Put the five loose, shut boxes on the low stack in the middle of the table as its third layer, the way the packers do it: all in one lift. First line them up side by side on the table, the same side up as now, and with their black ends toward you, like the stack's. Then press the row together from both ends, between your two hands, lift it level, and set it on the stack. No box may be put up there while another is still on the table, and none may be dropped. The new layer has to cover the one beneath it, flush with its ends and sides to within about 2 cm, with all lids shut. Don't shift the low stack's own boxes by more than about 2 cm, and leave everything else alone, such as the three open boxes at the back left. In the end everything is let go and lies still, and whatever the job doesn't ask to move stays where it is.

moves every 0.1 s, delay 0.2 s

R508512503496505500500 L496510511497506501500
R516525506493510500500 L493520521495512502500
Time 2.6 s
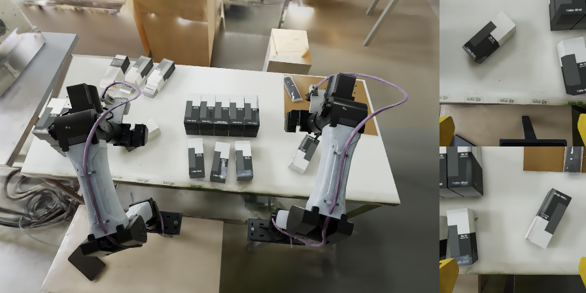C562 R567652356504589545600499493094 L430647346501587549600503493095

R528547513488518501500 L485538540491523504500
R538562518485524502500 L480550554490531506500
R541570519483526503500 L477558560489534508500
R540572518482526504500 L476561559488535508500
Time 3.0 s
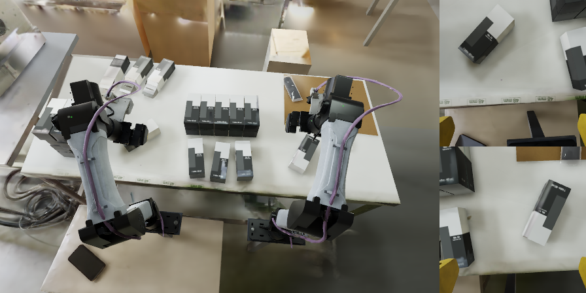C562 R571662358507593536599499484094 L427655352504591540598503482095

R538571515482525506500 L476557554490535510500
R536571514482524507500 L475556552489535512500
R530561508484519507500 L474555553489536513500
R524551504485515507500 L475553554489536514500
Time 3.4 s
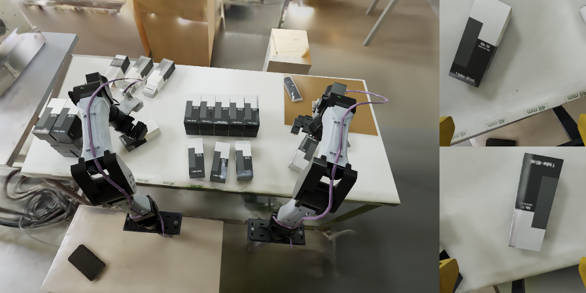C562 R584687363506599512592499460094 L421677369510598519588500452095

R514525502492509504500 L481546545491529511500
R508506503497505501500 L487538535492522508500
R502494501 L493520519495514505500
R501492501 L497507509498509503500
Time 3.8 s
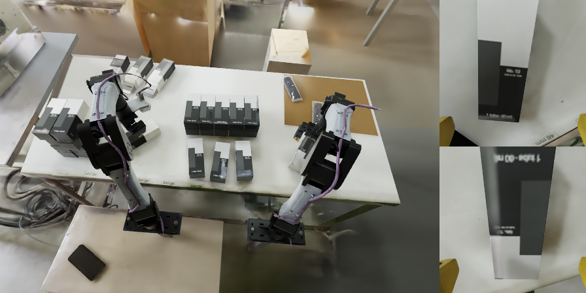C562 R591705365500600497585498448094 L415697385503600504568501427095

R500493500 L500499502499505501500
R500494500 L501498500499503500500
R500495498 L501498500
R499497496 L502498500
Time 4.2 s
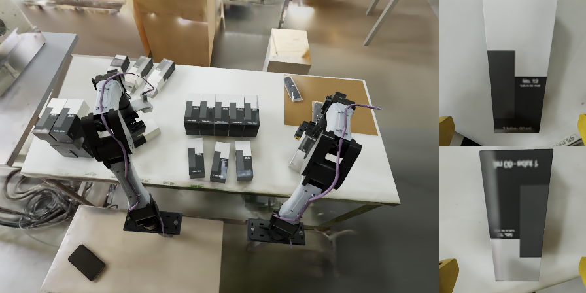C562 R592704366500600498585499447094 L414701388500600501562501422095

R499498496 L502499499
R499499497 L502501498
L502502497
L501502498
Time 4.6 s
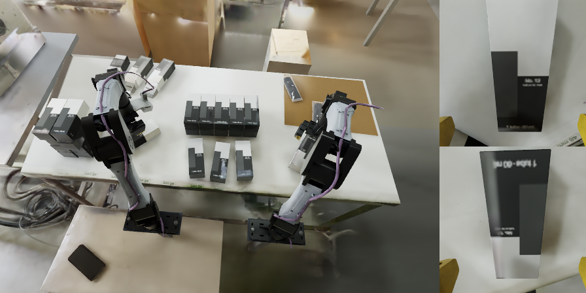C562 R592703366500600497584498447094 L414700389499600502561502421095

L501502499
hold
hold
hold
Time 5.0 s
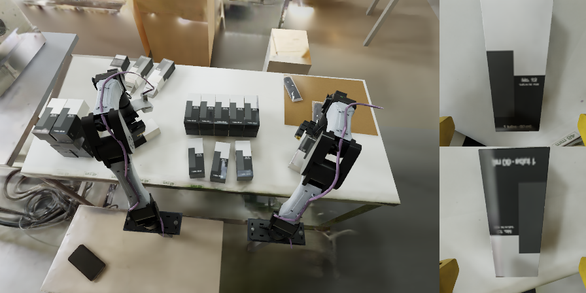C562 R592703365500600497584498446094 L414700388500600500561500421095

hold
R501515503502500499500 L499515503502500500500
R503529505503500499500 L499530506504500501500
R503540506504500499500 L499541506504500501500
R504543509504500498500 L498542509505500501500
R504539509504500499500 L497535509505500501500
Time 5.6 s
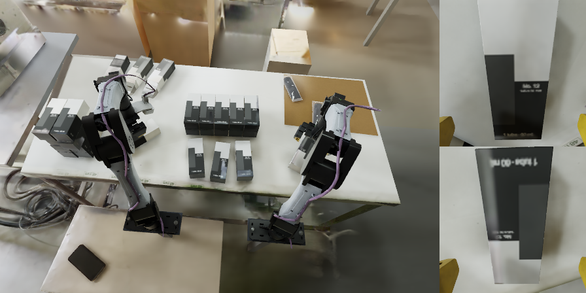C562 R592707365500600497584498446094 L414705388500600500561500421095

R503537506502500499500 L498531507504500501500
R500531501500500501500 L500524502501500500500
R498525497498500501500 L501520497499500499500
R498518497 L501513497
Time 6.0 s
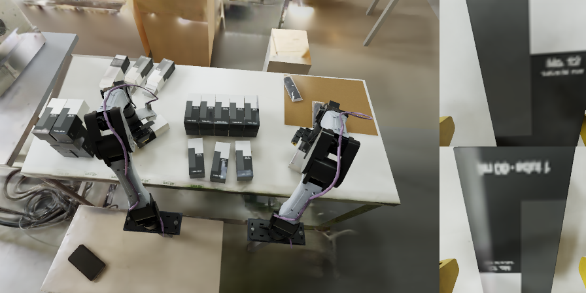C562 R592717366501600499584498446094 L414715388500600502561501421095

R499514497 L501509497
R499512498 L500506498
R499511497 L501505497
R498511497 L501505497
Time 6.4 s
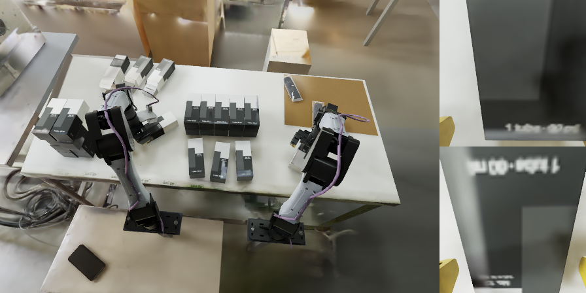C562 R592719366501600499584498446094 L414718388500600501561501421095

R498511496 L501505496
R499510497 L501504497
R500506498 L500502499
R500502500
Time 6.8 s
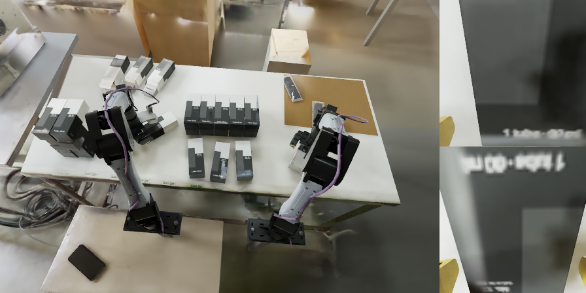C562 R592721365501600498584498446094 L414719388500600501561501420095

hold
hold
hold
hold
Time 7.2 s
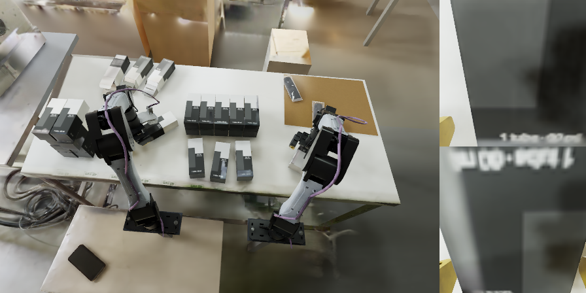C562 R592722365500600497584498446094 L414720388500600501561501420095

hold
R500499500500500500460
R500499500500500500460
R500499500500500500469
R500499500500500500483
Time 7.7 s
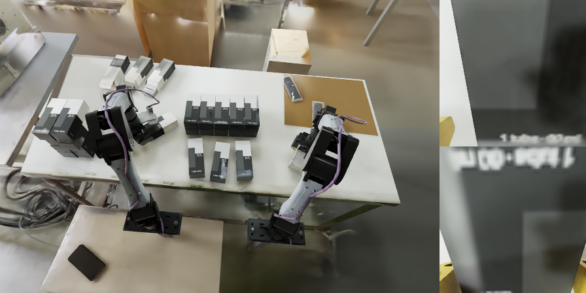C562 R592723365500600497584498446069 L414720388500600501560501420095

R500499500500500500483
R500499500500500500483
R500492499 L500490499
R499484498499500501490 L501481498
R497472489498517501490 L501466495498500500500
R495461481496534501490 L501451495498500500500
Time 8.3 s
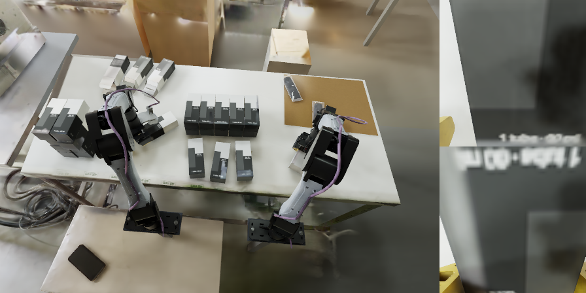C562 R592722365500600497584498446063 L414720388501600500560500420095

R499463481500551499490 L521446505498499500500
R503469485504561497490 L541448513497498500500
R503480483505565497490 L556473528501499501500
R500490477503566498490 L559502538504498501500
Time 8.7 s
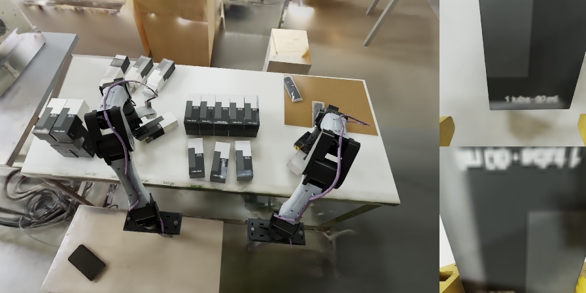C562 R591716360498600494565497424063 L416709390501600499560498420095

R499496477502565499490 L536531527502498500500
R501498481504565498490 L513543518502497500500
R505509491506551497490 L497536509503496501500
R507520499508538496490 L494528505503496501500
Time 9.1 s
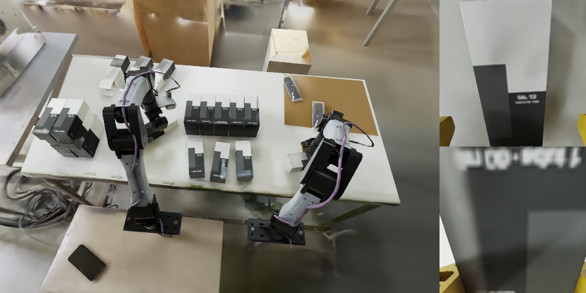C562 R591714351496600495508495400063 L435708399501600501555501416095

R505520501505520497490 L495521502501497501500
R501516499502508499490 L496518500499497501500
R502506502 L496513499499497501500
R502503502 L496509499499497501500
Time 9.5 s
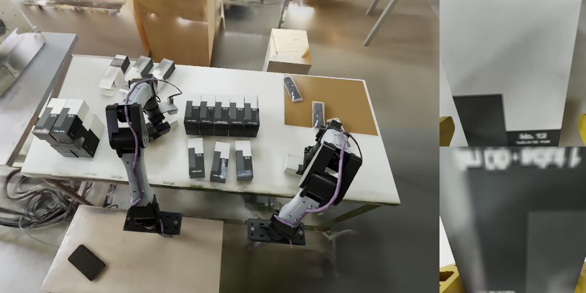C562 R591721346497600497473496404063 L435717399501600501555501417095

R502502501 L496506499500497501500
R502501501 L495504500500497501500
L496504500500497501500
L496503500500497501500
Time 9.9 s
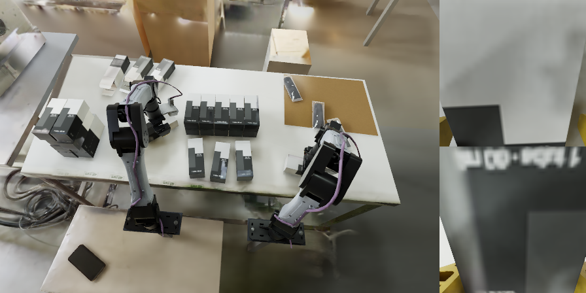C562 R592721346497600498473498404063 L435719398501600501555500417095

L496503500
L496503499
L497502499
L498501499
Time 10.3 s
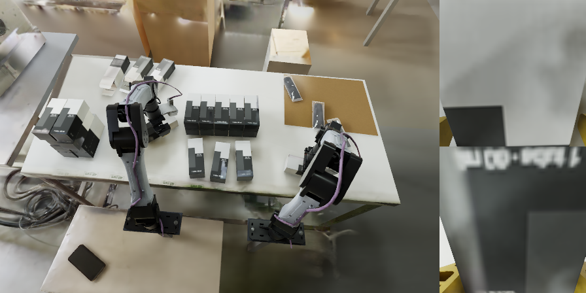C562 R592722346497600498472497404063 L435719399501600501557500418095

hold
hold
hold
hold
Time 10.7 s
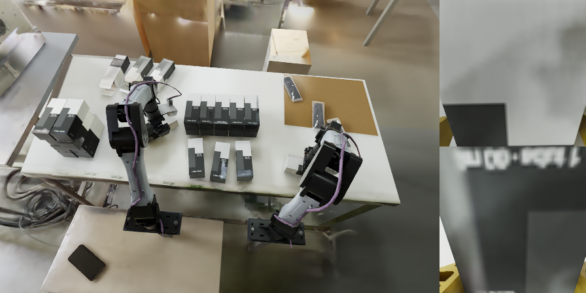C562 R592722346497600498472497404063 L434719398500600501558501418095

R500500500500500500532 L501500500499500500460
R500500500500500500532 L501500500499500500460
R500500500500500500524 L500500501500500500468
L501499501500500500483
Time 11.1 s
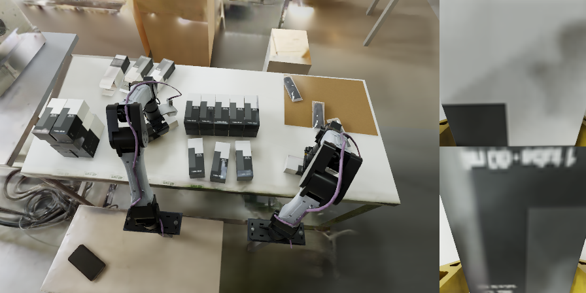C562 R592722346497600498472497404081 L434720398500600501558501418071

L501499501500500500483
L501499501500500500483
R499492500 L500492500
R499485499 L501484500
R497470496498500501500 L507472486499488500490
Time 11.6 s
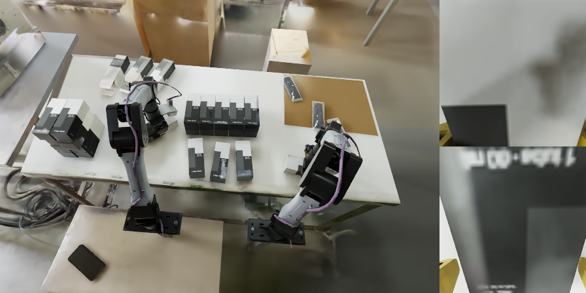C562 R592722346497600498472497404093 L434720398500600501558500418063

R496455494498500502500 L513462474499475500490
R497448495499483501500 L522464461502462500490
R496448494500466501500 L530466455507453500490
R496465494499448501500 L535474449508451501490
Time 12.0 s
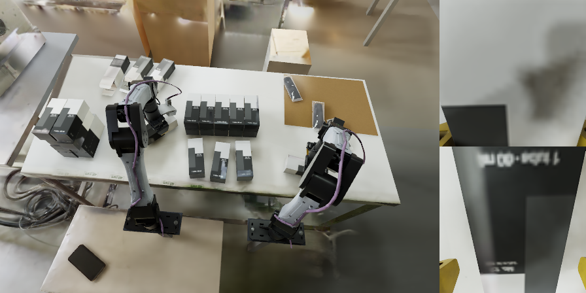C562 R592715347496600497473497404093 L435717395500600497569498427063

R497479495499436500500 L534481449507450501490
R497489495499431500500 L533489450507450500490
R498491497500428500500 L532493450507451500490
R499491499501427500500 L526506466509464499490
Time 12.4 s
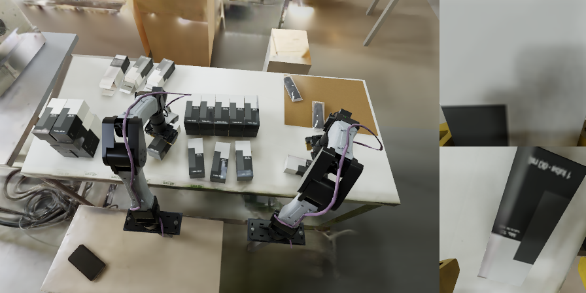C562 R592706348497600497516498401093 L444712376498600496593500463063

R500491500502427499500 L520517485511477498490
R500491500502427499500 L510519495507489498490
R500491500502427499500 L504515497504496499490
R500491500502426499500 L503504501504500499490
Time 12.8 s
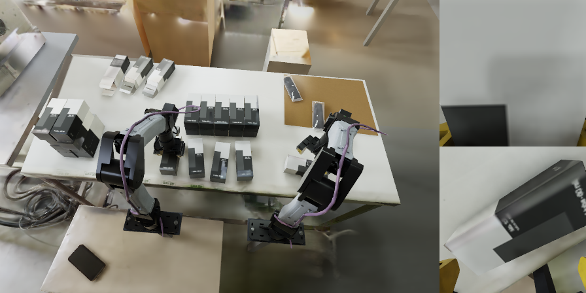C562 R591706348499600496573498432093 L451716362498600497600502493063

R500491500502426499500 L502501502503500499490
R500491500502426499500
R500491500502426499500 L501498501
R500490500502427499500 L501498500
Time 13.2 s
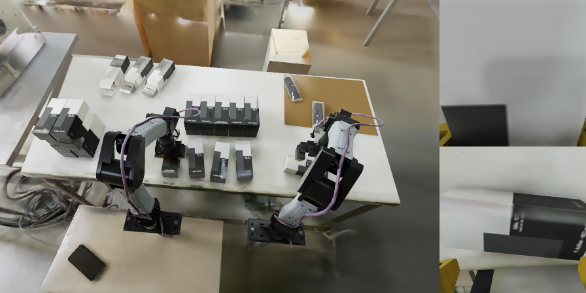C562 R589706348500600496600499493093 L451719361498600499600502496063

R500490500502427499500 L501498500
R499490500502427500500
R499490500502426500500 L501498500
R499490500502438499500 L501498500
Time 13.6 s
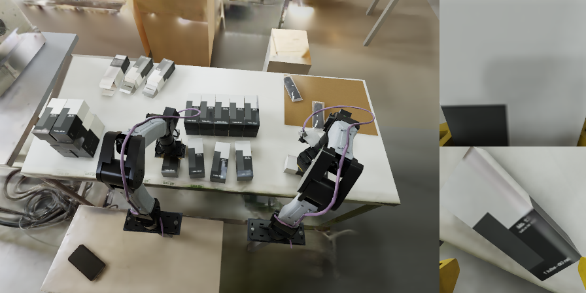C562 R589706347502600498582500557093 L451719362498600499600502496063

R499490500502451499500 L501497500
R499490500502468499500 L501497501
R499490500502480499500 L501497501
R499490500502489499500 L501498501
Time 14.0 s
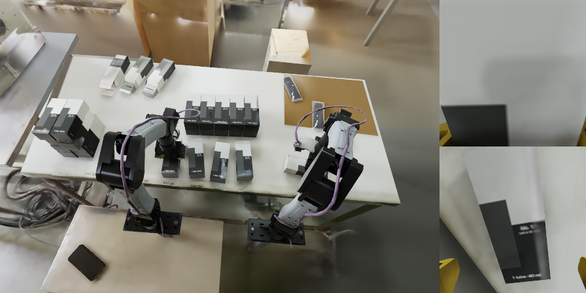C562 R588705346502600499541500591093 L451719361498600499600502496063

R499490500502493499500
R499490500502495499500
R499490500502496499500
R499491500
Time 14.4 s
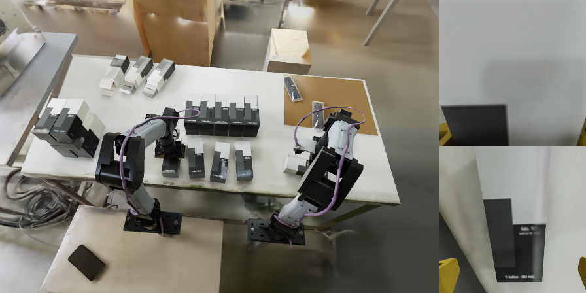C562 R588705346502600500531500595093 L451719361498600500600502496063

R498495499
R498499498
R498501498
R498501499
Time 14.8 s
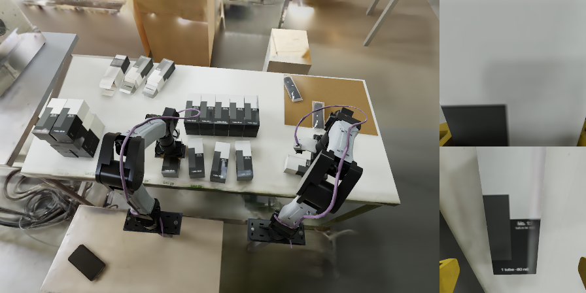C562 R589703346503600502528497596093 L451719361498600500600502496063

hold
hold
hold
L500499500500501500514
L500499500500500500512
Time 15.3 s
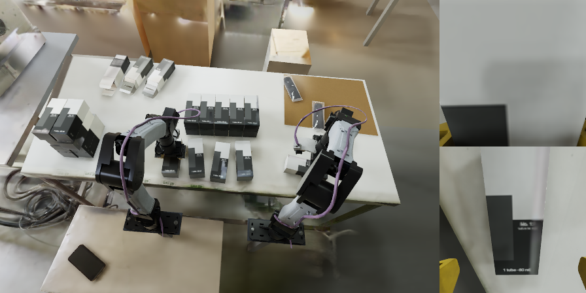C562 R588703346503600502528498596093 L451719361498600500600502496063

L500500500500500500510
hold
hold
hold
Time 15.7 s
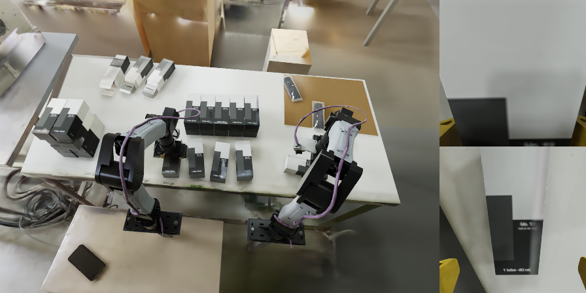C562 R588703346503600502528498596093 L451719362498600501600502496074

R502516503501501500500 L499493499
R503532506502501499500 L499486498
R504543507503501499500 L499470496498500501500
R505547509503500498500 L498458493497501501500
R505540509503500498500 L513455492500501501500
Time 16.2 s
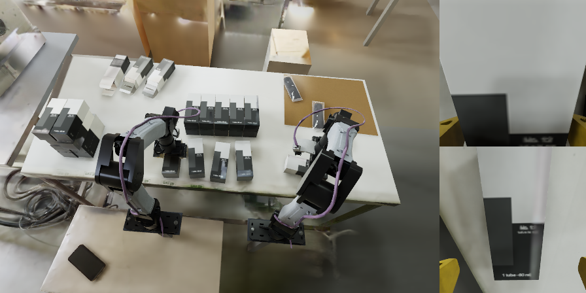C562 R588707346503600502528497596093 L451716362498600501600502496074

R504534508503500499500 L527458490503501502500
R502527503501500500500 L549473493509502500500
R499523498499500501500 L562485501515501499500
R498517498 L567494503518499499500
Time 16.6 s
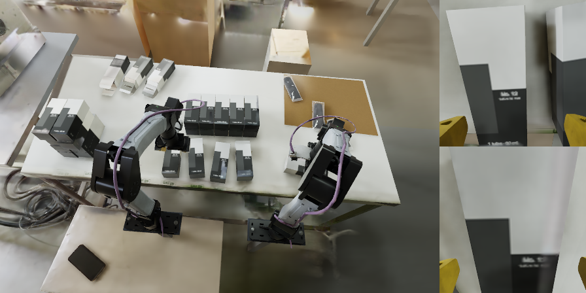C562 R589718346503600502528497596093 L459702362500600506600501492074

R498512499 L569497506519497498500
R499509500 L567498507520494498500
R499509499 L566498508519492498500
R499509499 L556501507515494500500
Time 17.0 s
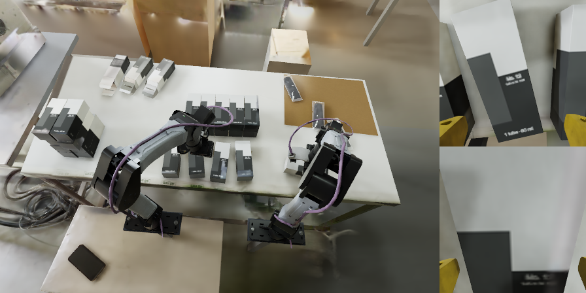C562 R588720346503600502528497596093 L482699357504598520599500483074

R498509498 L545503505511497501500
R498508498 L523503507507497502500
R499504499 L508503509505496502500
L500503511504496502500
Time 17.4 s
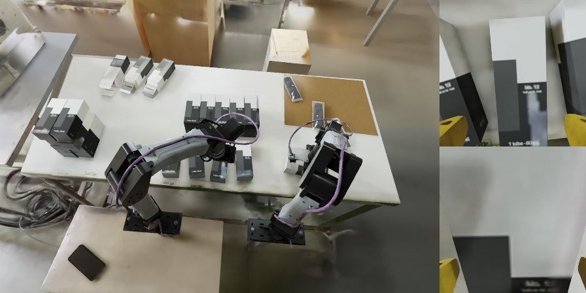C562 R588722346503600502528498596093 L501698353506595530598500481074

L499503510504497502500
L499503509503497502500
L499504509503498502500
L500503508502498501500
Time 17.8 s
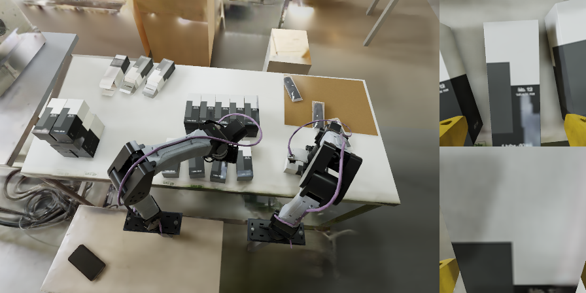C562 R588723345502600501528498596093 L502698354505595532598501482074

L500502506
L500500504
L499500503
L499500501
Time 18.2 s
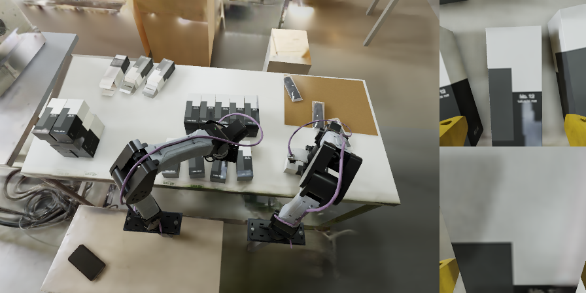C562 R588723345502600501528498596093 L502699355503594534599502484074

hold
hold
hold
R500500500499500500460
R500500500500500500460
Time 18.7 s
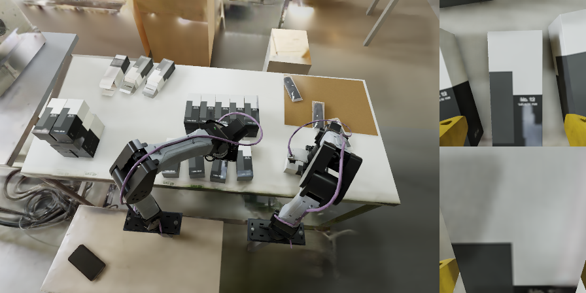C562 R588723346502600501528498596093 L502699356504594535599502484074

R500499500500500500469
R501499500500500500483
R500499500500500500483
R500499500500500500483
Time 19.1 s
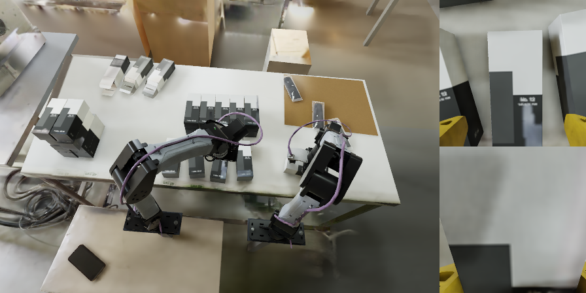C562 R588723346502600501528498596063 L502699356504594535599502484074

R499492499 L502514501501500499500
R499484498499500500490 L504527503501500498500
R486472497497516501490 L504535503
R475461496496531501490 L504535503501500498500
R464466506499546499490 L505528502
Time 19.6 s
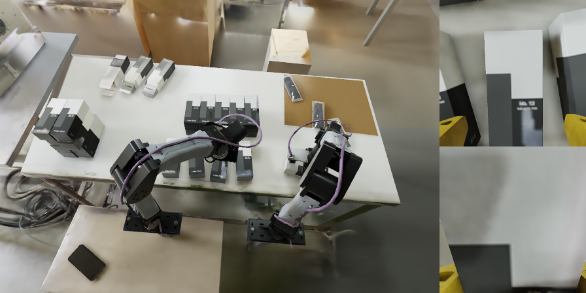C562 R588722345501600500529500596063 L502703356504594535599502485074

R458476513502555498490 L504523502502501498500
R455488514502558498490 L503521501
R454492513502559498490 L502521501
R454493511502560498490 L499520498499500501500
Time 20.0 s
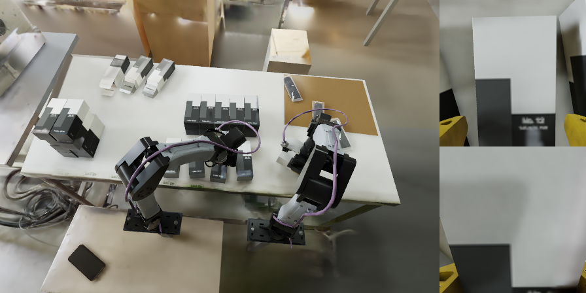C562 R577714349501600498561501579063 L502712356504593535599501485074

R453493509502560498490 L497518496499501502500
R453495510502560499490 L497513496
R454497511503560499490 L497509497
R464510516506546500490 L498505498
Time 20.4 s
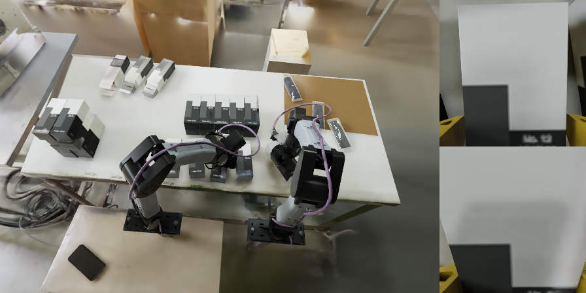C562 R562714354502600496592500539063 L502717356504594535599502485074

R473523522509532500490 L499505498
R487527514505517500490 L498505497
R495525502500506499490 L498505497
R499513501 L498504497
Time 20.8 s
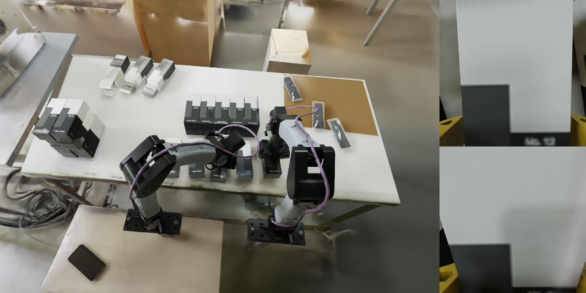C562 R551717357501600497600499501063 L502717356504594535599501485074

R500505503 L498503498
R500503504503500499490 L499502498
R500502504503500499490 L499501498
R500502503503500499490
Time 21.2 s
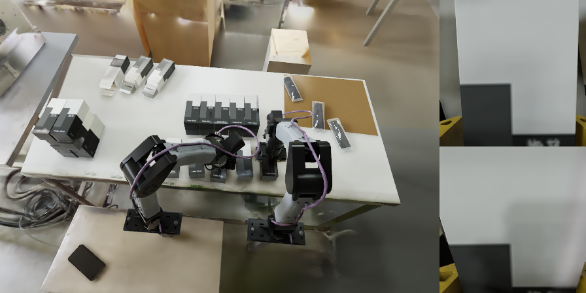C562 R550722357501600495600499497063 L502718356504594535599502485074

R500502503
R500501502
R500499503
R500499502
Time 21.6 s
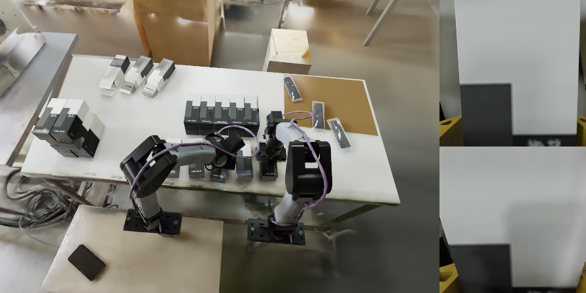C562 R550722357501600496600499497063 L502718356504594535599502485074

R500499502
hold
hold
hold
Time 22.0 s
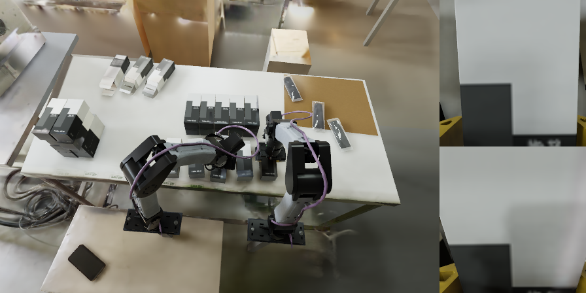C562 R550722357501600497600499497063 L502718356504594535599502485074

hold
hold
hold
hold
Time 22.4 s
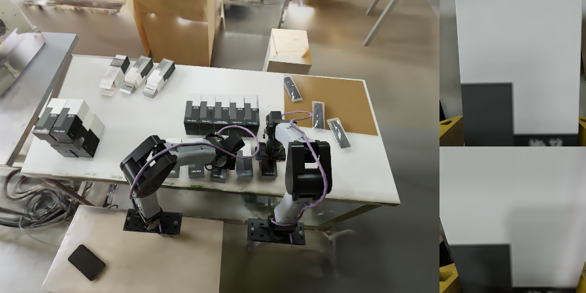C562 R550723357501600498600499497063 L502718356503594535599502484074

hold
hold
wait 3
R500499499499500500514 L501500500500499500471
R500500499499500500512 L500500500500499500471
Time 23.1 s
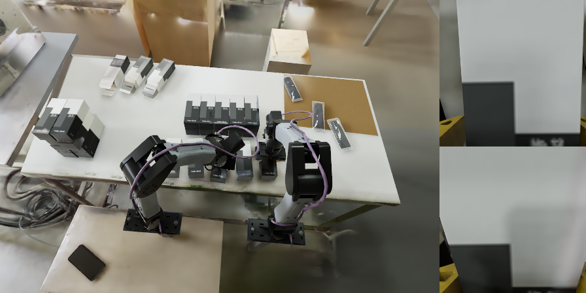C562 R550722358501600498600499497063 L501718356503594535599502484074

R500500499499500500510 L501500501500499499483
L500500501500499500483
L501500501500500500483
hold
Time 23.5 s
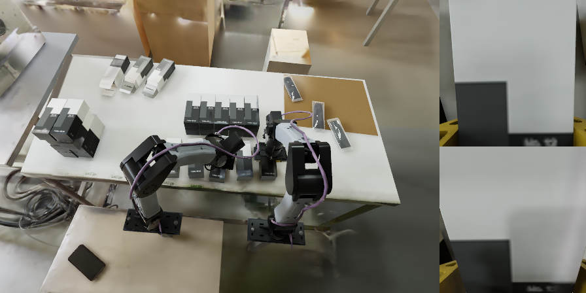C562 R550722357501600497600499497074 L501719356503594535599503484063

R500492500 L500493500
R500485500 L499485499
R500469497499500500500 L494475502498493502490
R500458495498500500500 L489465506497486504490
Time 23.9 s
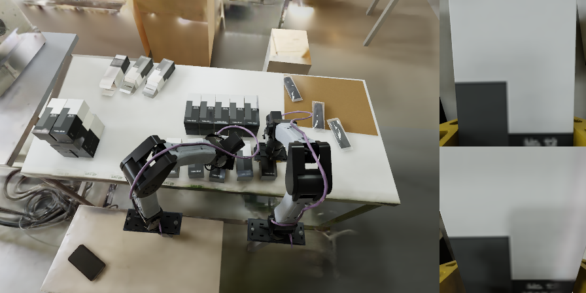C562 R550722357501600496600498497074 L501718356503594534599503484063

R507456501505482497500 L502478515502487497490
R514461504513464495500 L514498524507490491490
R519477511523446493500 L508515514505494494490
R521490519531436494500 L502519506502497498490
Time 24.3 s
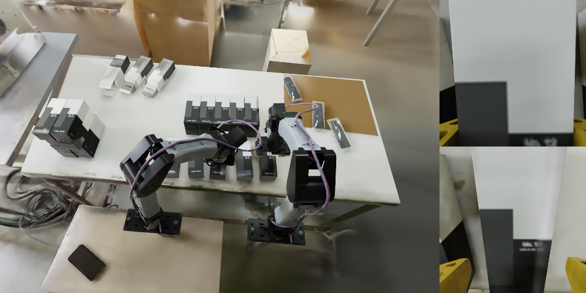C562 R550709358502600502600498504074 L501713357498594533600505492063

R521504515532434498500 L501509504501498498490
R516508513531434502500 L503499506502498497490
R510506509530436507500 L503499506502498497490
R505504506529437510500 L503499506502498497490
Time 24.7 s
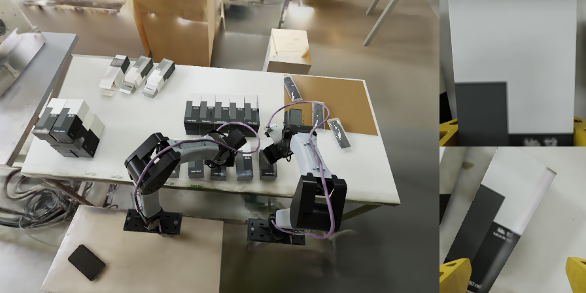C562 R557706356498597526584488552074 L500718358497594533600505494063

R502503501526440514500 L503499506502498497490
R500505496523443517500 L503498506502498497490
R505508499515457515500 L502498505502499498490
R511505504511471512500 L502498503
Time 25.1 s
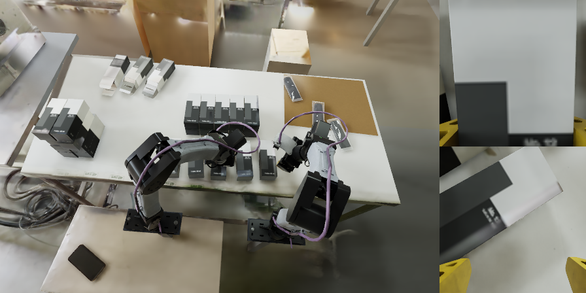C562 R563708354472588538549480585074 L501718358498594533600504495063

R506501504508482508500 L502499502
R500499501505490506500
R494499498503494506500
R494499498501497506500
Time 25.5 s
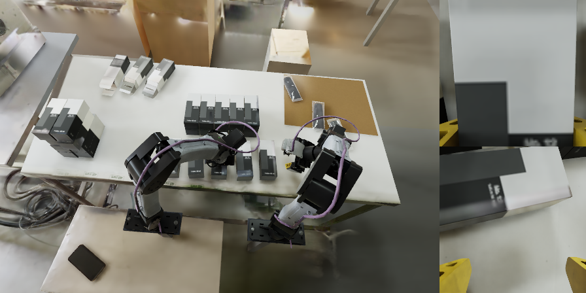C562 R568711355455582535526475593074 L501718359499594534600503496063

R496499499501499505500
R497500499500500505500
R498500500500500504500
R499501500500501503500
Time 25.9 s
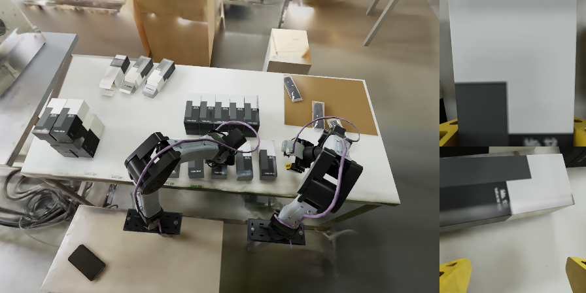C562 R567710354452581534522473594074 L501718359499594535600503496063

hold
hold
hold
hold
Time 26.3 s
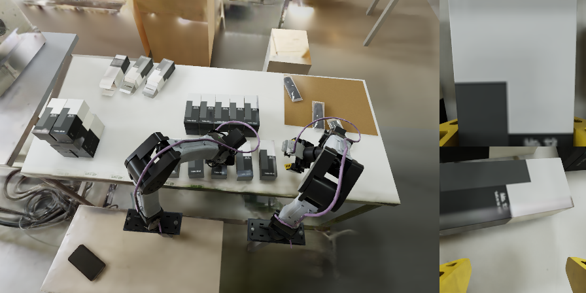C562 R566710354450579535523474594074 L501718359499594535600503496063

R500501499499500500460 L500499500500500500514
R500501499499500500460 L500499500500500500512
R500501499499500500468 L500499500500500500510
R500501499499500500489
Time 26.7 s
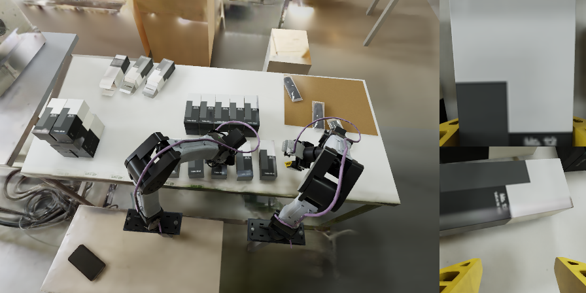C562 R566710355450579535523474594046 L501718359499594535600503496069

R500501499499500500494
hold
hold
hold
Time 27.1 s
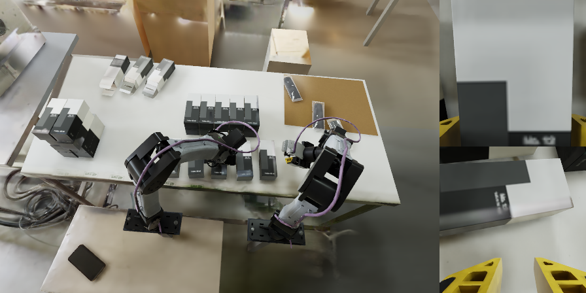C562 R566710354449579535523474594025 L501718359499594535600503496074

L500492499
L499485498
L497470497498500501500
L496457496498500501500
L486449497500517501500
L474450497501534502500
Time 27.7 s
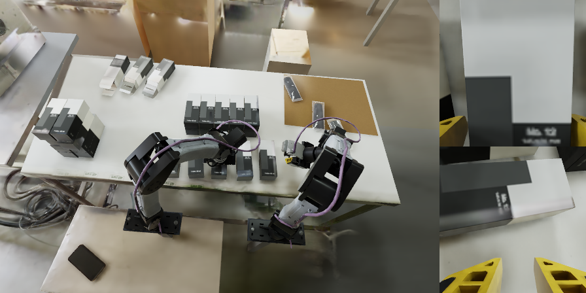C562 R566710354449579534523474594025 L501715359497594534600505496074

L459466498503550502500
L453483499506560502500
L450498494505563502500
L453502493505564501500
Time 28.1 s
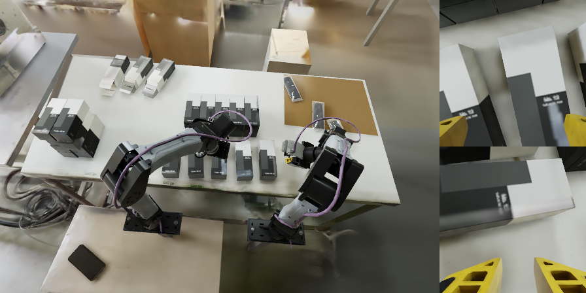C562 R566710354449579534523474594025 L492700361507593537596505471074

L458499493506562498500
L459498492507560497500
L461498489508558495500
L462499486507556494500
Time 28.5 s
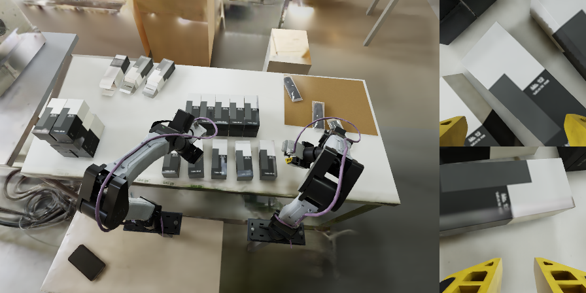C562 R566710354449579534523474594025 L471701360520593532572508431074

L463499485507554493500
L464498485506553493500
L463497489506552491500
L461496492507552490500
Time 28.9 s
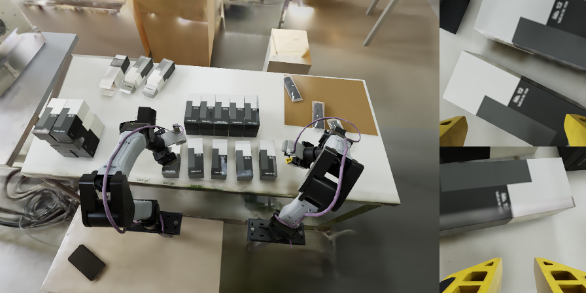C562 R566710354449579534523474594025 L452701357532592523538510408074

L471510498507536491500
L483524503505520493500
L499520501504511494500
L506511502504506494500
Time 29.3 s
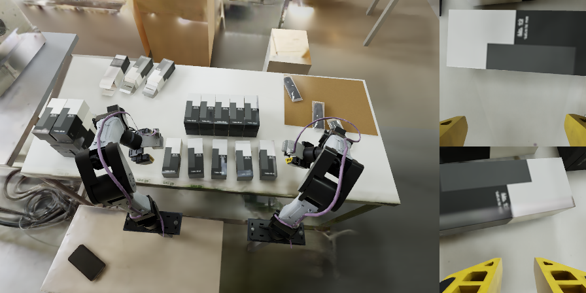C562 R566710354449579534523474594025 L435704358541591512504511401074

L508502501504504494500
L509499500503503494500
L509499498501502493500
L510499498501501493500
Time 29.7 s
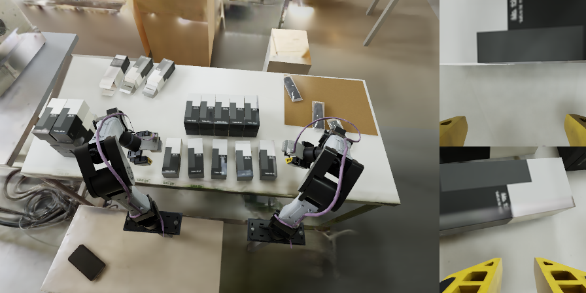C562 R566710354449579534523474594025 L433708358541591511497513401074

L509499498500501494500
L507500498500500495500
L504499498499500497500
L502500498
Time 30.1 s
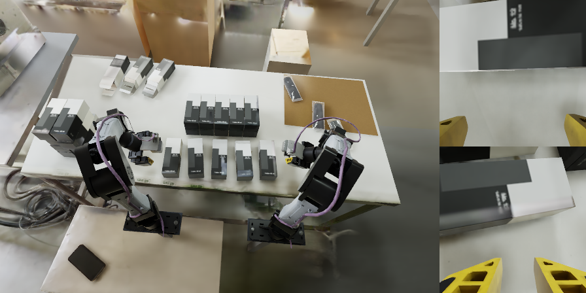C562 R566710354449579534523474594025 L435708358545589512496515401074

hold
hold
hold
hold
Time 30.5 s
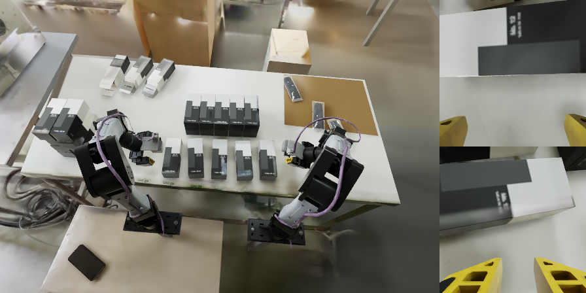C562 R566710354449579534523474594025 L436708358547588511496515401074

hold
hold
hold
R501514503502500499500 L498513504502500501516
R502528506503500498500 L497526508504500502516
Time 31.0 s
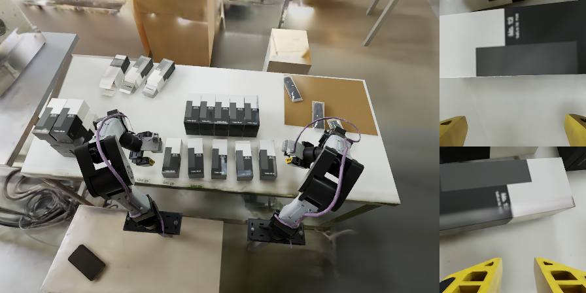C562 R566710354449579534523474594025 L436708357547588511496514401074

R495541508505497497500 L508536511505500497510
R487548509506494497500 L518539513507501492500
R475533505503491499500 L528525509505501489500
R467517501500490501500 L533511504502500489500
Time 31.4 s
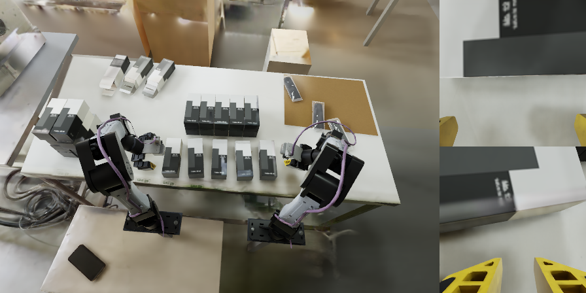C562 R566718355449579534522474594025 L436715358548587510497514401090

R466504500500492502500 L534500503501499491500
R466501499500495503500 L533498502500498493500
R467500498500497503500 L533498501501498494500
R467497500501497503500 L533496502502498495500
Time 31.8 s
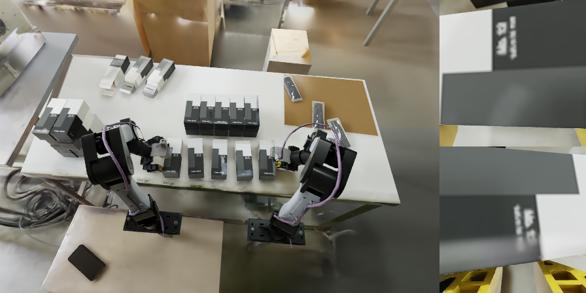C562 R557724355446579528512475596025 L444721358556582510496514401090

R467494501502497503500 L533494504503498495500
R467494502503498504500 L532492505503498494500
R467495499502497504500 L531493503503499495500
R468495498502497504500 L530494499502500495500
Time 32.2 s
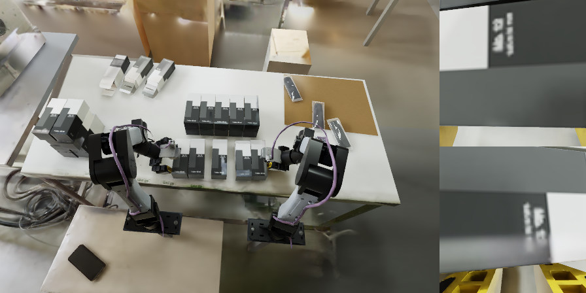C562 R547725355444579523506476597025 L453721357559581508496512401090

R477495499502498503500 L522494500502500496500
R485494499502499503500 L514493501502499497500
R492495500502501503500 L508494503503499497500
R493495500503501503500 L506494503503499498500
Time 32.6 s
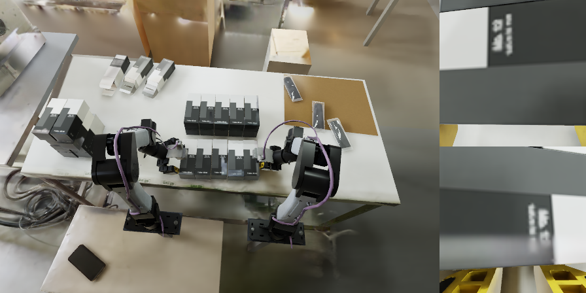C562 R540725355442579520503477597025 L460721356560579507495512401090

R493495500503500503500 L506494503504500498500
R493495500503500503500 L506494502504500498500
R494495500502500503500 L505494502503500498500
R495496500 L504496502
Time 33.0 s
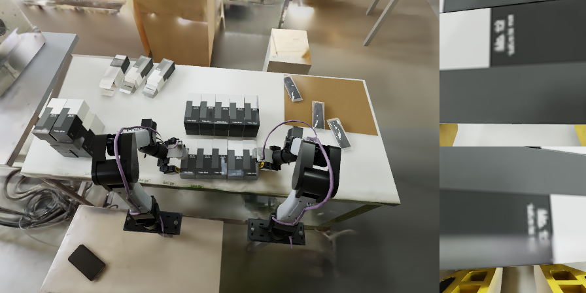C562 R540725355442579521503476597025 L460721356561579507496512401090

R497497500 L504497502
R497498500 L504498501
R497498500 L503498500
R497498500 L503498500
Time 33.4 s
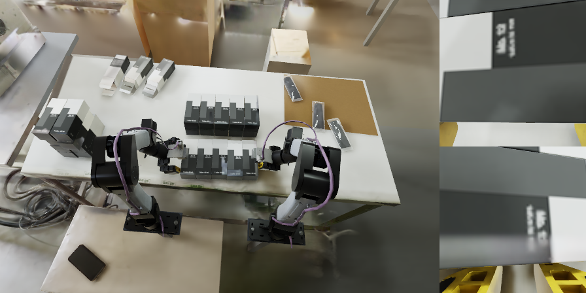C562 R539724355442578522504475597025 L461720356561579509497514401090

R497498500 L503498500
R497498500 L503498500
R497498500 L503498500
R497498499 L503498500
R497498499 L503498500
R497498499 L502498500
R497498499 L502499499
R497498498 L502499499
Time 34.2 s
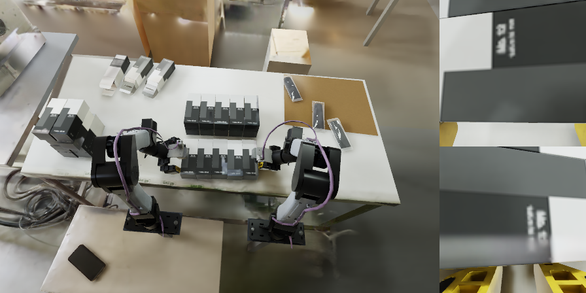C562 R539724355442578523504474597025 L461720357561579509497514401090

R497498498 L502499499
R497498498 L502499499
R497498499 L502499499
R497499499 L502499500
R498499499 L502499500
R485492494498498509500 L513492496499502492500
R473486489497496516500 L524485492498504485500
R460476485496494525500 L536475490498505476500
R448466481496492533500 L548464487498507467500
R451461481496492531500 L545459487498507470500
R454457482496493529500 L543455487497507472500
R454445480495493529500 L542443484496507472500
R454436479493493529500 L542434483495506472500
R454426478493493529500 L542423481494506472500
R454420476492493529500 L542417479493506472500
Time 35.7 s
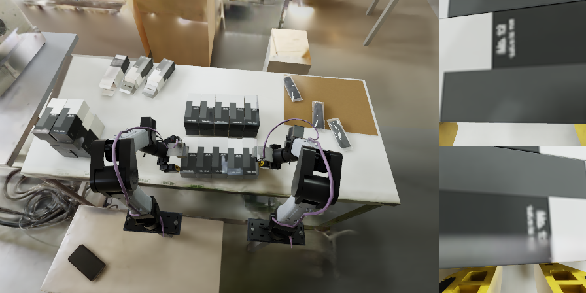C562 R539719355442578524504473596025 L461715357561579510497515401090

R454418479491493529500 L543415483493507472500
R453418483491492529500 L543415487492507472500
R453427499491492529500 L546425502492508472500
R452436513492492528500 L548434515493508472500
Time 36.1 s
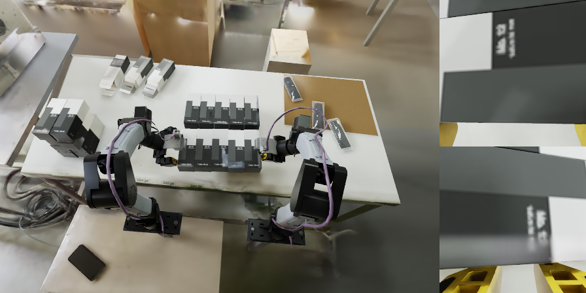C562 R539702356442577526504471596025 L461699357561579512497517402090

R450452527493491527500 L550450529493509472500
R447466535493490526500 L552464537493510473500
R445473537493490526500 L555471538493510473500
R443474537494489526500 L558471536493510473500
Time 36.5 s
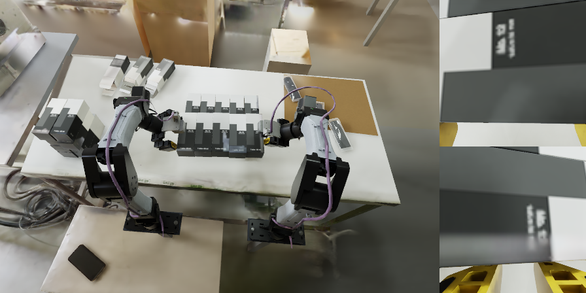C562 R540690366441576526504471596025 L462686368561578512496518402090

R440473536494488525500 L560470534493510473500
R436472535494488525500 L562470533492511473500
R433473533493488525500 L565471532492511473500
R431474532492487525500 L568472529491512473500
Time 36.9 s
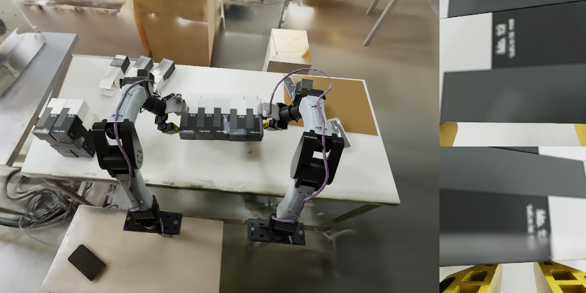C562 R541689384440576525505473596025 L463686386561578510496516401090

R428478528492486525500 L571476525491512473500
R425482525493486524500 L573479521491512474500
R425489514496486524500 L573486511494513474500
R424493507499485523500 L573490504497513474500
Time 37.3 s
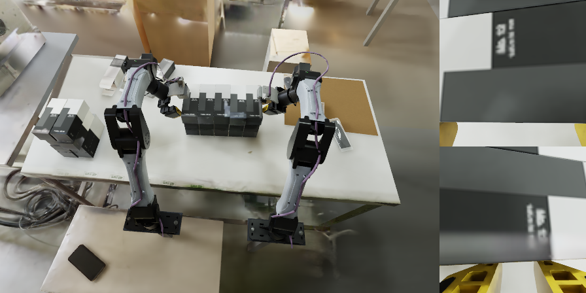C562 R542689401440576524505473596025 L463685404562578509496515401090

R423495497499485523500 L571493493498513474500
R423494495501485523500 L571492492499513474500
R427496492499486520500 L567494488497512477500
R430501487495487518500 L563498484494511480500
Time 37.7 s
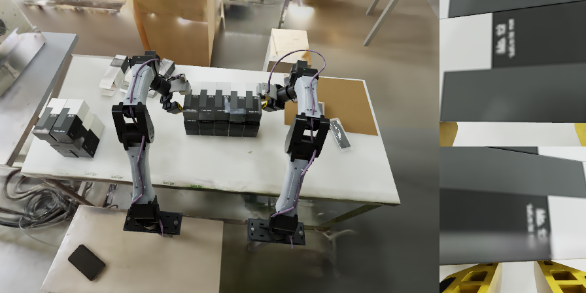C562 R542693407439576524506474596025 L464689410562578508495514401090

R447504490495490511500 L547505488494509486500
R464510495496493504500 L531511493495506493500
R486515500497497497500 L510515499497502501500
R508521504497501490500 L490520504498499508500
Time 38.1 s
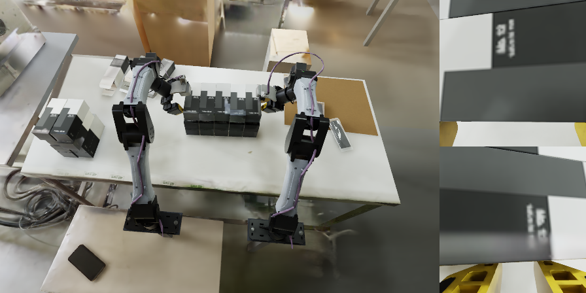C562 R542695407439576524506475597025 L464692411562578508495514401090

R515519504497501491500 L483517504498499506500
R520517503498501494500 L477515504498499504500
R519516503498501494500 L478514504498499504500
R519514504499500493500 L479515504498499505500
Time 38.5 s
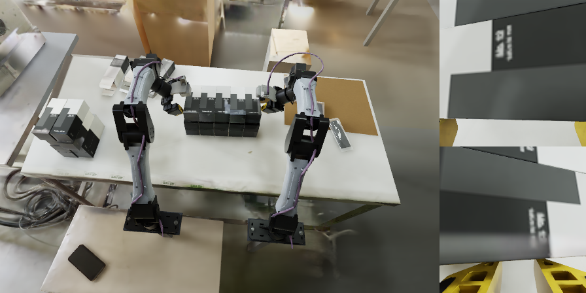C562 R542696407440576523506476597025 L464693411562578507495513401090

R519515506500500492500 L480517503498499507500
R519516506500500491500 L479520502498499508500
R519518506500501491500 L479520502498499508500
R519518506500501490500 L479520502498499508500
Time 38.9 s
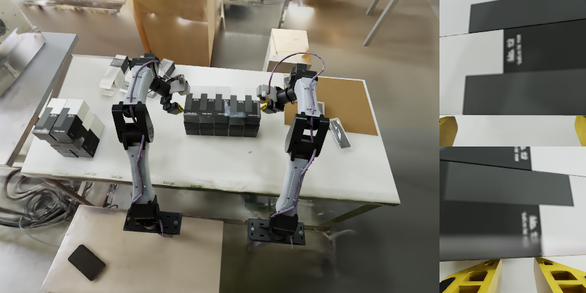C562 R542695406437575522507478597025 L464691411565576508496514401090

R519517506500501490500 L482520502498499508500
R518516505500501490500 L483518501498499508500
R516512504500501490500 L484513501499499508500
R515508502501501491500 L487507501500500508500
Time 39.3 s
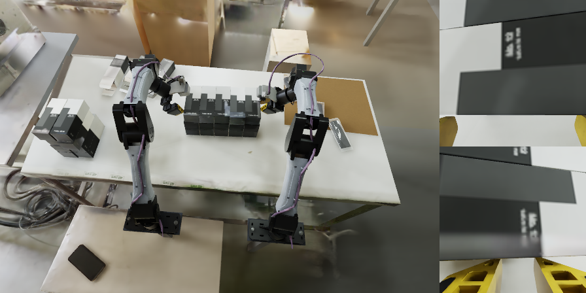C562 R542697407437575521506478597025 L463694411565576506496512401090

R513506502501501492500 L491505500500500506500
R510505501500501494500 L495503500500500504500
R506503501500501496500 L497502500
R502501500
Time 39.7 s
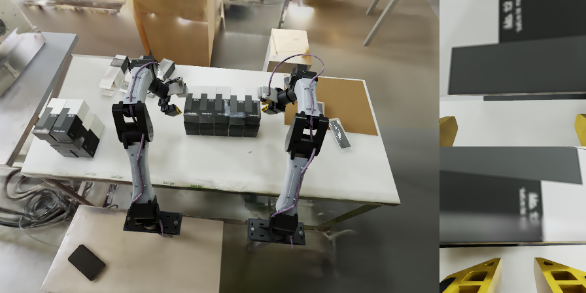C562 R545699408442578521505477597025 L460696412561579506495512401090

hold
hold
R498499499
R498499499
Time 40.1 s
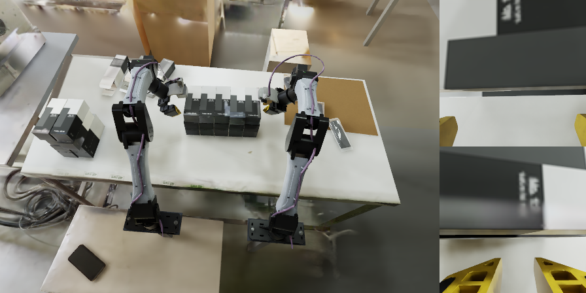C562 R547700408444580522505477597025 L460696412559580506495512401090

R498499499
R498499499
R498499499
R498499499
R498499499
R511494494499500501540 L488494496499501500505
R523489489498499502540 L475489492498501500505
R535478471498498501540 L461478475499502500500
R542468456500496501531 L454472458500504499500
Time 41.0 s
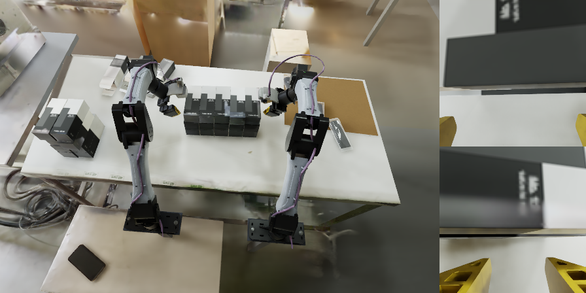C562 R547700408444580521505478597053 L458696411559580506495511401093

R534470452500497501522 L461470453500503499500
R524465457502499501507 L472460460504501500500
R510472474503498501500 L488464476506502501500
R500482486502498501500 L499475485504502501500
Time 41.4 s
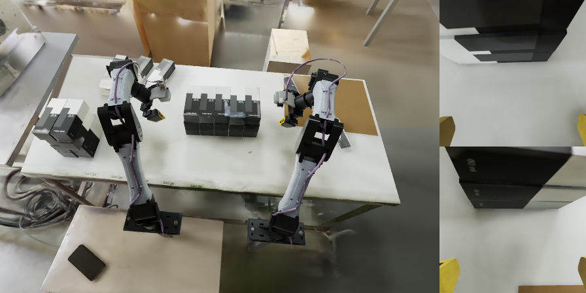C562 R562695397445581521507479598093 L442693402560580504497507400094

R496492493501497502500 L505487492502503500500
R496495495 L505492493
R496494495 L505492494
R495494495 L505492494
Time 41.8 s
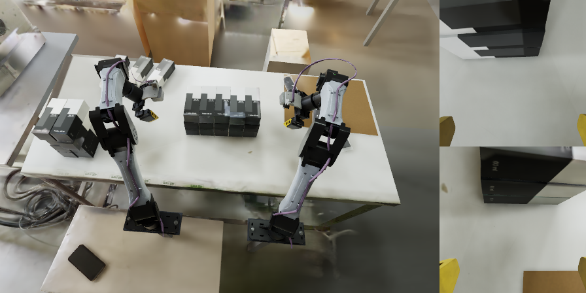C562 R564690393445580523507477597093 L439687399560580507497511401094

R496495496 L505492495
R498495497 L504492496
R499496498 L503492498
R499497499 L502495499
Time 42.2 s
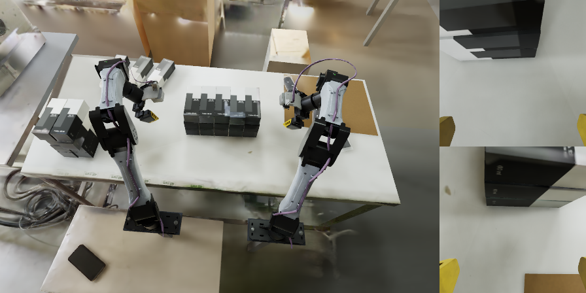C562 R563690392444580522506477597093 L440687398560580506496510401094

R500497500
hold
hold
hold
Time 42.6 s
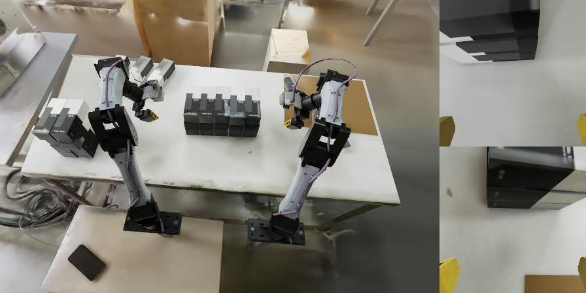C562 R563689392443579522505477597093 L440685397560580506496511401094

hold
hold
hold
hold
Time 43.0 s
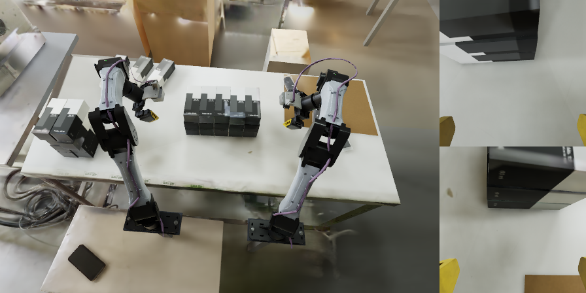C562 R563689392443579522505477597093 L440685397560580506496511401094

hold
hold
hold
hold
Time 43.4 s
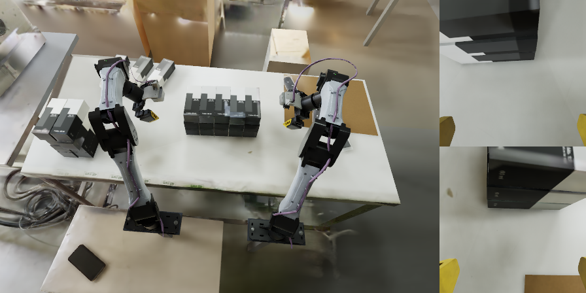C562 R563689392443579522505477597093 L440685397560580506496511401094

hold
hold
hold
hold
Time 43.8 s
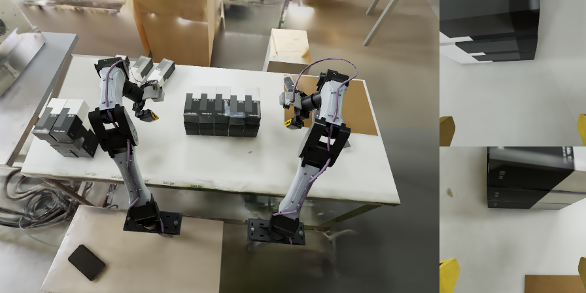C562 R563689392443579522505477597093 L440685397560580506496511401094

done
